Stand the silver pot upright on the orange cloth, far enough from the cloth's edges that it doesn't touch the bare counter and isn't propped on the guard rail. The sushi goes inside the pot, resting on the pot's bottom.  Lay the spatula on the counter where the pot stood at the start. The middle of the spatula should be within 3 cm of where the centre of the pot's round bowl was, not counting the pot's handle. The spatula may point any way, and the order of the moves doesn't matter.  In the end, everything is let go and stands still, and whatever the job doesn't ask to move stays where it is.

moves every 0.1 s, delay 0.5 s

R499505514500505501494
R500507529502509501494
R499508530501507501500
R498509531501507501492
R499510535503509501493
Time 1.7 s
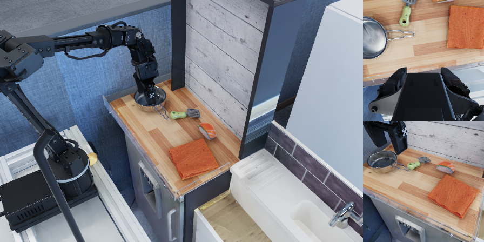C544 R478630407510599498459506591049

R499510536502509501500
R499510536502509501492
R499510537502510501492
R498510536502509502500
R497510537502509502500
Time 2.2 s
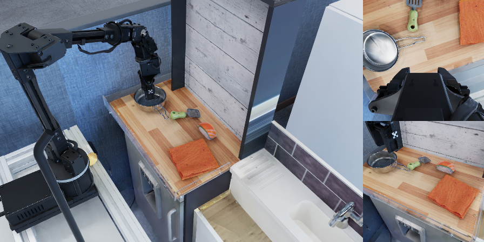C544 R478635419507600495479506598037

R497511535502510502500
R497509531502508502500
R497505523502505502500
R498505517502504501500
R498506515502504501500
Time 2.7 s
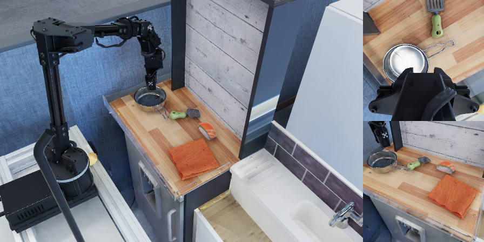C544 R479641436505600496501504600030

R498506513502503501500
R498504511502503501500
R498502510
R498501510502502500500
R497501510
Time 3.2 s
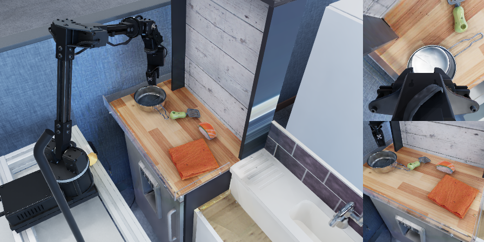C544 R479647446502600497514503599030

R498501510502501501500
R498501509502502501500
R499499507
R498497504
R498496504
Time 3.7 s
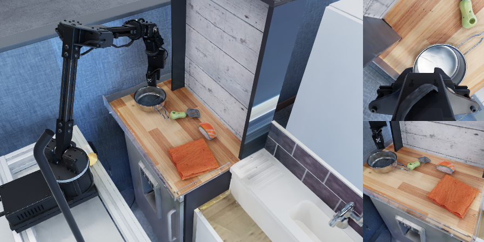C544 R479650449501600496520504598030

R498495504
R498495504
R498495504
R499496503
R500497502
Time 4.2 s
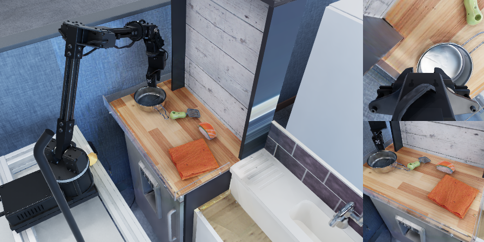C544 R479652450500600496523504597030

R500498502
hold
hold
hold
hold
R500508501
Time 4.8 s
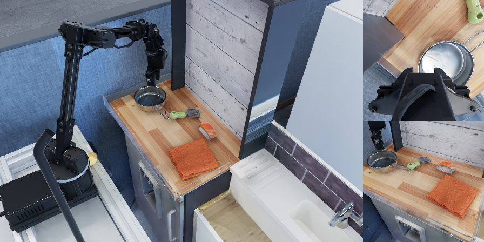C544 R478651451500600497522503597030

R500516502
R499520502
R499522500499499500500
R499518499
R499515497
R500510497499500500470
R500505497499500500470
R500503498499500500484
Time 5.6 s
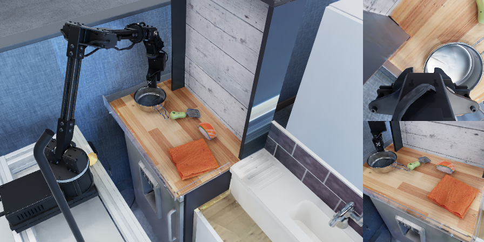C544 R479657453501600500522500598030

R499503498499500500493
R500502498499500500493
R500503498499500500493
R500491498
R499478499
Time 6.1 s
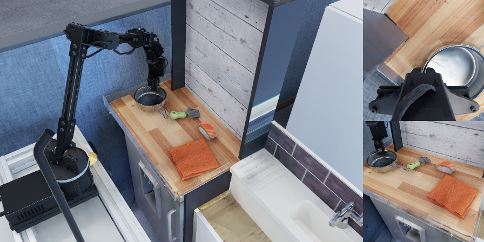C544 R478659453501600500521500598007

R500467500
R501458501
R501471503
R502486503
R501495501
R501495501
R500495501
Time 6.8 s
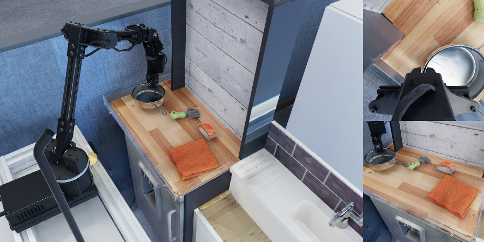C544 R478651452500600497522503598007

R501496501
R501497501
R500498501
R500498500
hold
hold
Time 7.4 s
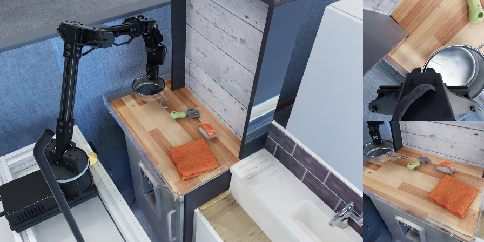C544 R478649453501600498522502598007

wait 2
R505500486
R511500472
R514499468
R515499469500494500493
R514500470500487500493
R511500473501485500493
R510500474501484500493
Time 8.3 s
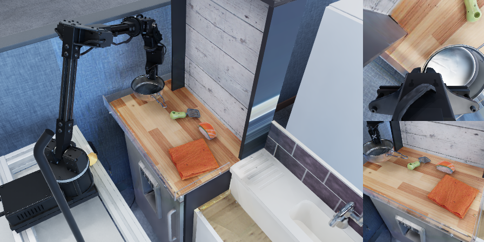C544 R477648449500600497520502598007

R510500474501483500493
R509500474501483500493
R509501474500484500493
R509500475500484500493
R510500474501484500493
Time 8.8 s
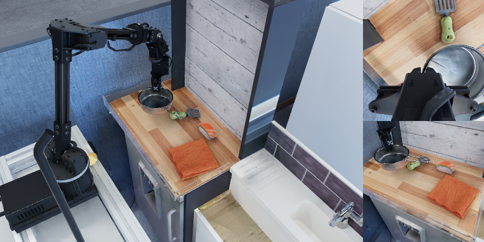C544 R483647434500600497491503600007

R510500474501484500493
R510500474501484500493
R509501475501484500493
R509501474500484500493
R509501474500484500493
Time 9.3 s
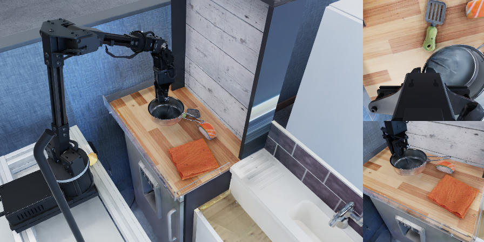C544 R486647421500600497457502590007

R509500474501484500493
R509501474501484500493
R510501474501484500493
R509501474501484500493
R509507472501490500493
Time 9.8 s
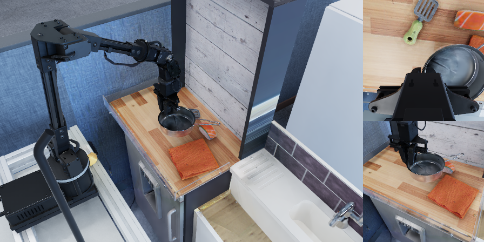C544 R490647410499600497431501572007

R509513473500497500493
R508513476500499500493
R505510484
R502512491
R501514496
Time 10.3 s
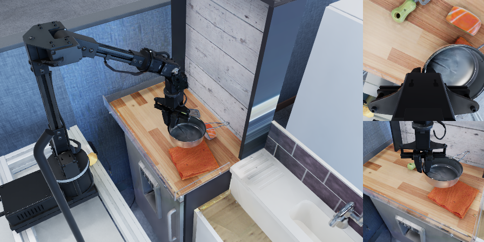C544 R494648397499600498411500546007

R500515496
R500512497
R499511497
R500511497
R500511497
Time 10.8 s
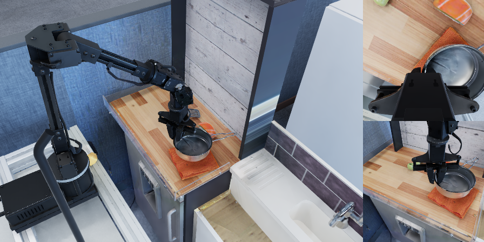C544 R496652392500600499411500545007

R500510497
R500507497
R500505498
R500503499
R499503498
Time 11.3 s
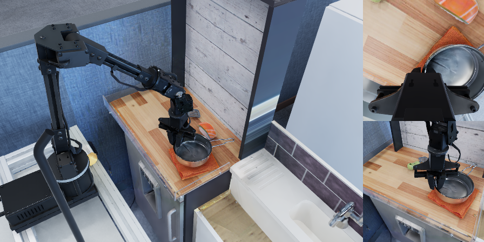C544 R496656391500600499411500545007

R499504498
R499504498
R499503498
R499502498
R499502499
hold
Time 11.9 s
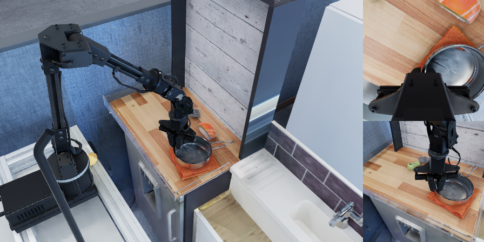C544 R496657391500600499411500545007

R499502499
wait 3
R500500500500500500518
R500501500500500500518
R500500499500500500513
R502496502
R502497502
R502497502
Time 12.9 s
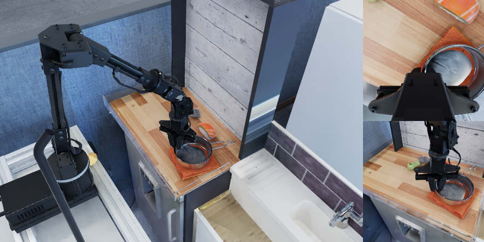C544 R496658391499600499411500545011

hold
R500482505500501499500
R499465508500503500500
R502466517500510498500
R503476523500517498500
R500488529500516499507
R501494531500517499507
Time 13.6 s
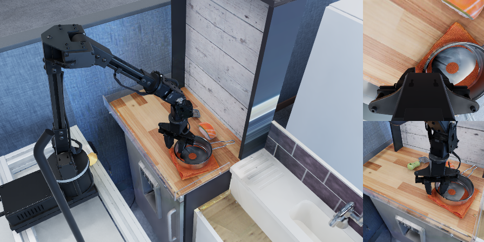C544 R495655390497600499412498547024

R500499531499516500508
R500503531498516501505
R500504531498517501505
R500503531499516500500
R499502518499508500500
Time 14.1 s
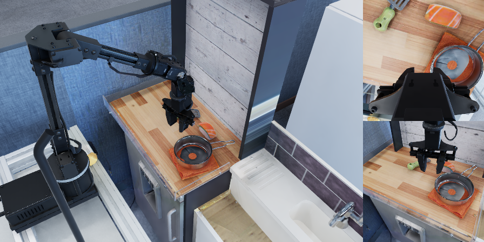C544 R497646401500600502430499572030

R499503515498507500500
R500502517498512500500
R500503518499509500500
R498502512499505500500
R499504508498506500500
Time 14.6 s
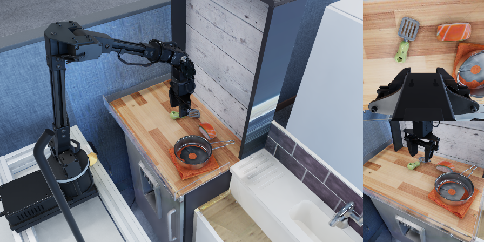C544 R498647415500600501456499590037

R500505508498506500500
R500505507499505500500
R499505507499505500500
R499505507499505500500
R500505507499505499500
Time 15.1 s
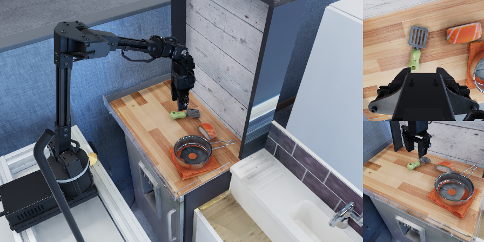C544 R498648421500600501470499595037

R500504506499504499500
R500502504
R499501502
hold
hold
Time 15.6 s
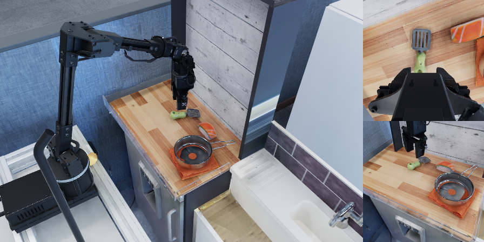C544 R498650424499600500480499598037

hold
hold
hold
hold
hold
hold
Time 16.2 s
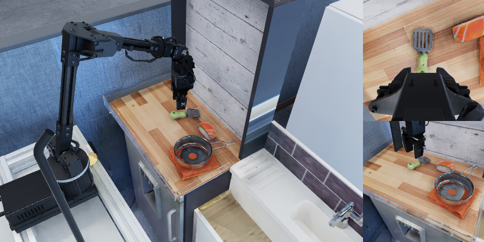C544 R498650425499600500481500598037

R502510500
R502519500499500500500
R501524500
R500525500
R499521498
R498517497
R499509498499500501463
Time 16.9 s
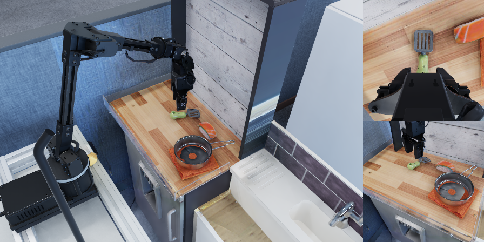C544 R498654425500600499481501598037

R499504498499500501463
R500501499500500500477
R500500499500500500481
R499501499500500500481
R500501499500500500481
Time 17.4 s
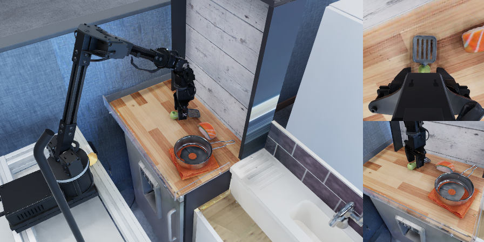C544 R499662426500600499481501598022

R500490499
R500481500
R501473501
R501468501
R502478501
R501490502
R501497501
R501497500
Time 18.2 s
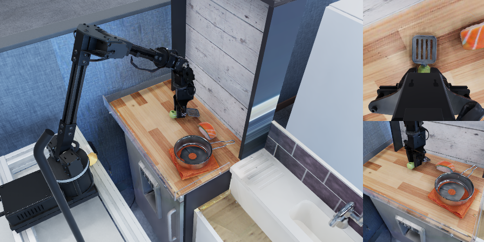C544 R498658425498600497481502598019

R500497500
R501497501
R501497501
R500498500
hold
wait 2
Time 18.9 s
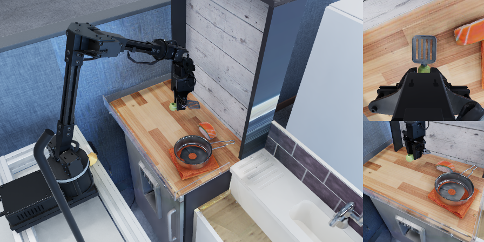C544 R498653425499600498481502598019

hold
R487500507
R475499515
R473499517
R470500518
R469500518
R466500519
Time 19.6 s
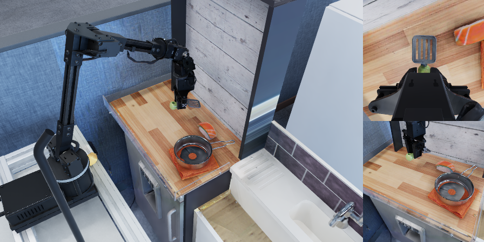C544 R498652426500600499482501598019

R466505518500499500490
R471510516
R476511513
R480510510
R488508505
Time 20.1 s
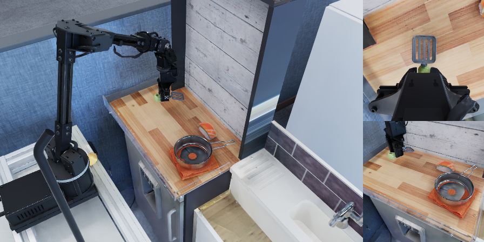C544 R483652435499600499483501598019

R495511502
R498513500
R498515499
R497512500
R497511500
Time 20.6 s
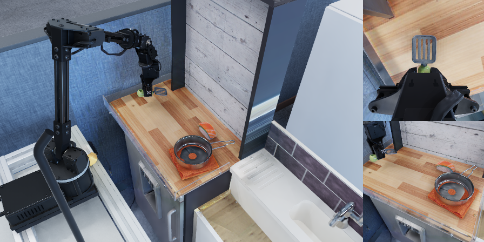C544 R473654441499600500482500598019

R498511499
R498511499
R497511500
R498508500
R498504499
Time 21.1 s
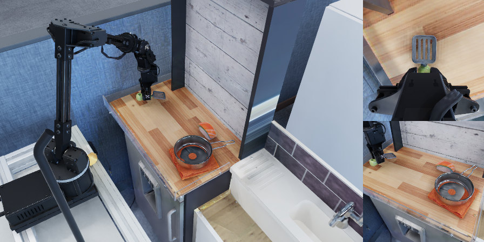C544 R472659441500600500482500598019

R499503499
R499503499
R499503499
R499503500
R499503499
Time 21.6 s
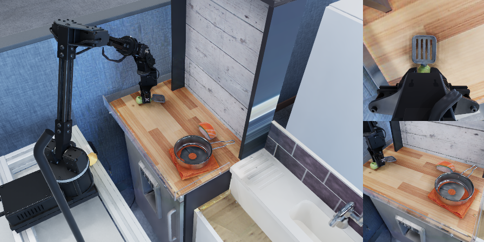C544 R472661441500600499482501598019

hold
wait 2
R500500500500500501515
R500500500500500500515
R500499500500500500512
hold
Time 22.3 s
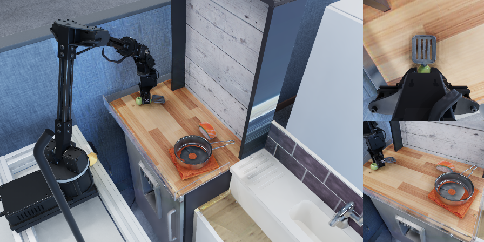C544 R472662441500600499482501598019

hold
hold
hold
R502481499
R504462498
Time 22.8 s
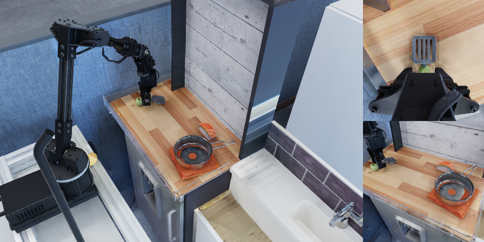C544 R472662441500600499482501598033

R514460493501507499500
R523467490502513497500
R527481484500518497500
R530489481500520496500
R530494480499520497507
R530496479499520497507
R530498479499520497507
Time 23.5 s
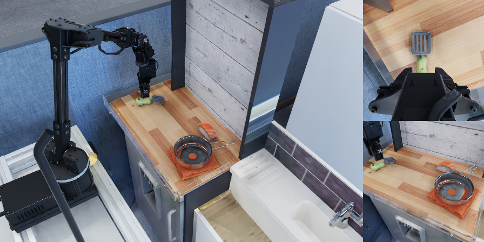C544 R474651439499600497487503599033

R530498479499520497500
R530498479499520497506
R530498479499521497500
R530498478498521497505
R529499478498520497500
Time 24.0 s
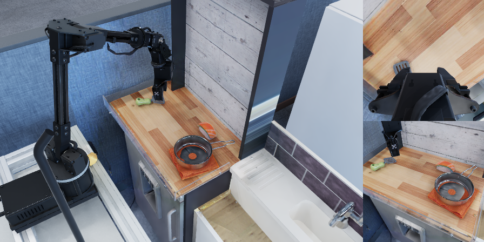C544 R488648430504600495522504597041

R529499478499520497500
R528499479499520498500
R518500485499512499500
R516500487499510498500
R517500487498512498500
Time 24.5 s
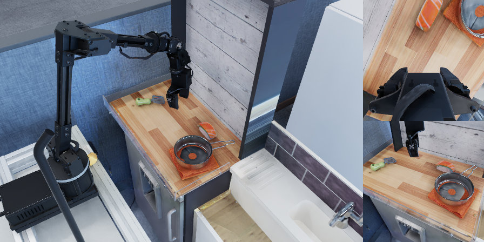C544 R501647421508599491554503584048

R518500487499512498500
R513501489499509499500
R510502490499507500500
R509504492499507499500
R508504492499507499500
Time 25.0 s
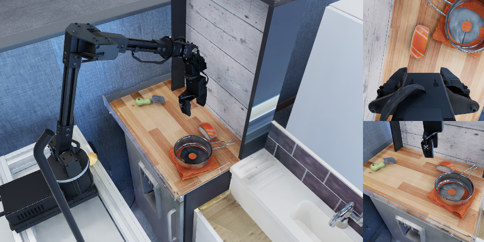C544 R511647415509599488573502568048

R508503493499506499500
R509502494500506499500
R509503494500507499500
R508504493499506499500
R505502495499503499500
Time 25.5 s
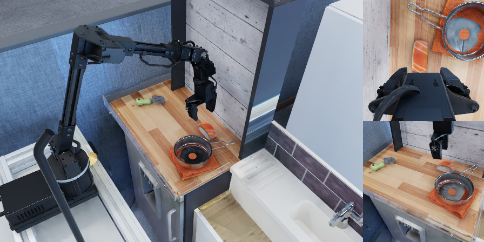C544 R515648411508599486581502559048

R504500497
R503499498
R503499498
R503499498
R503499497
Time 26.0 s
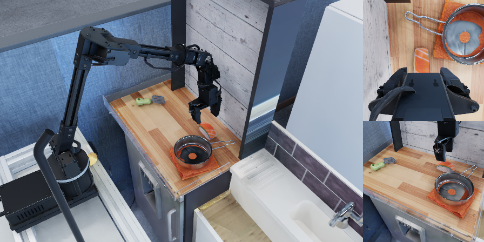C544 R517650409508598484585502552048

R501500498
hold
hold
hold
R500509500501501500500
R501519499
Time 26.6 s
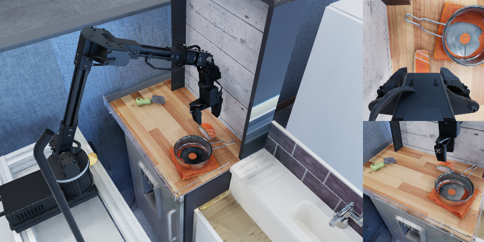C544 R518650409508598484586501552048

R500524498500502501500
R498525498
R498520499
R498515499
R499508499500500500460
R498504499500500500460
R499502499500500500465
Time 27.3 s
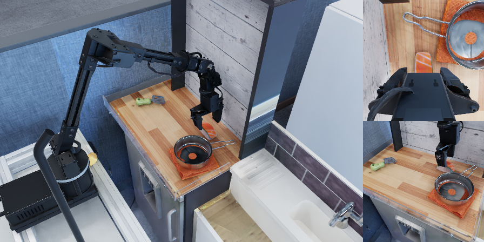C544 R519657409508598485587501549048

R499501500500499500473
R498501499500500500473
R498501499500500501474
R499487500
R499473499
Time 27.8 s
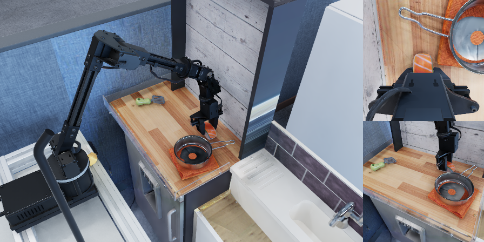C544 R519661409508598485587501549027

R500462501
R503453502
R503469503502499498490
R502487503
R500496502
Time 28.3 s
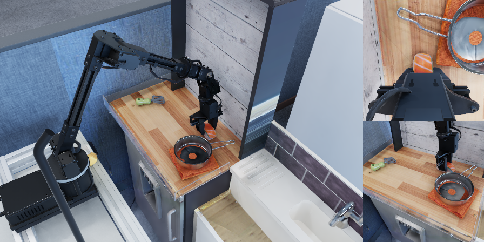C544 R517659407506598482587504548027

R500498502
R500498501
R500498502
R500498501
hold
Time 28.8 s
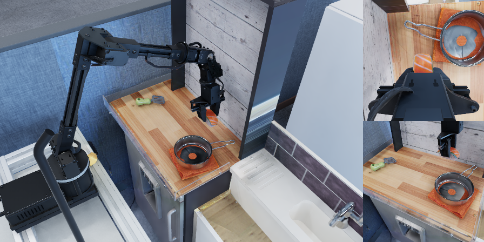C544 R519647408508598483587501549027

hold
R494498487
R487499474
R489499477
R490499477
R486500472
R486500470
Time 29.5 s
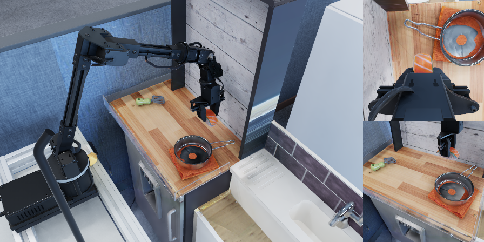C544 R518646407507598483587502549027

R490508475
R492516482499500498490
R492517485
R494513487
R497507492
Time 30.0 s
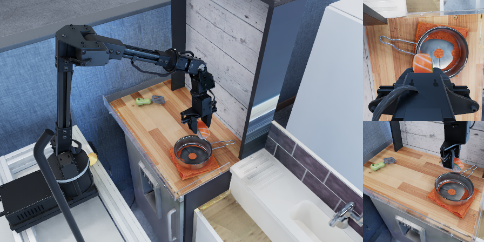C544 R511646393506598484587502549027

R498508496
R500510498
R499511498
R499511498
R499510498
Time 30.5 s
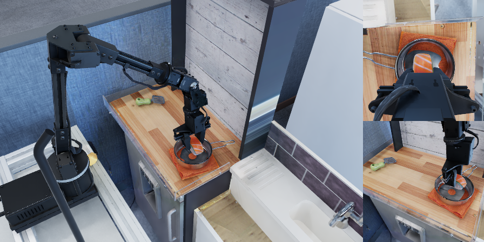C544 R508653387507599484588502548027

R499510498
R499511498
R498509498
R498505498
R499503498
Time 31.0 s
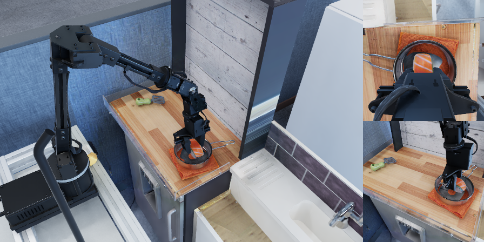C544 R508656387509598485587500550027

R499503498
R499503498
R499502498
hold
hold
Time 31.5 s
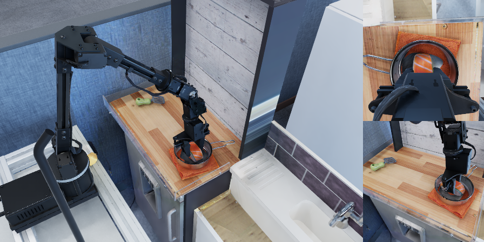C544 R508658387508598485587501550027

hold
hold
hold
R500501500500500500516
R500500500500500500516
R501500500500500500513
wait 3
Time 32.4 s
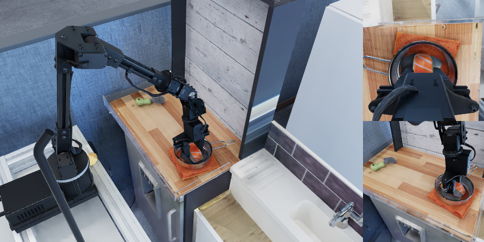C544 R508658387508598484587501550028

hold
R499483500
R498466500
R493453499
R490448498
R484451497502500498508
R480456497502500498508
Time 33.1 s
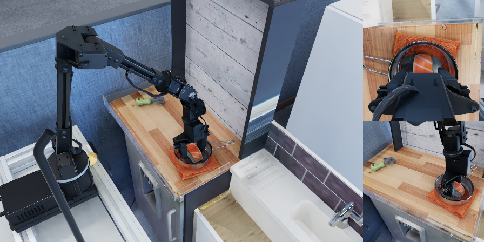C544 R507658386507598483587502549041

R487474499
R495490502
R498498502
R498499502
R498500503
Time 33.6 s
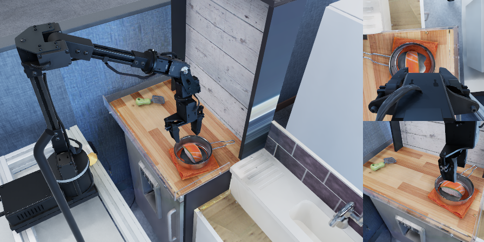C544 R501634383509598482588501547048

R498500503
R499499502
hold
hold
hold
hold
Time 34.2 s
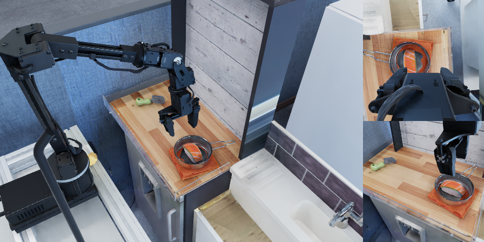C544 R501633383509598483588500548048

hold
hold
hold
hold
hold
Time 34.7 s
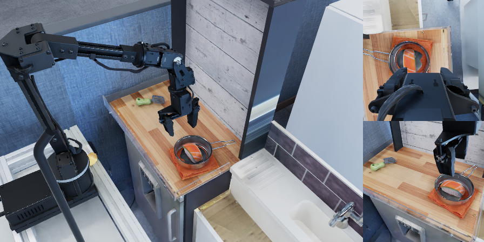C544 R500633383509598483588500548048

hold
hold
hold
hold
hold
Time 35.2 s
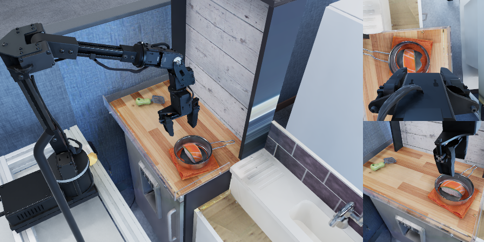C544 R500633383509598483588501548048

done
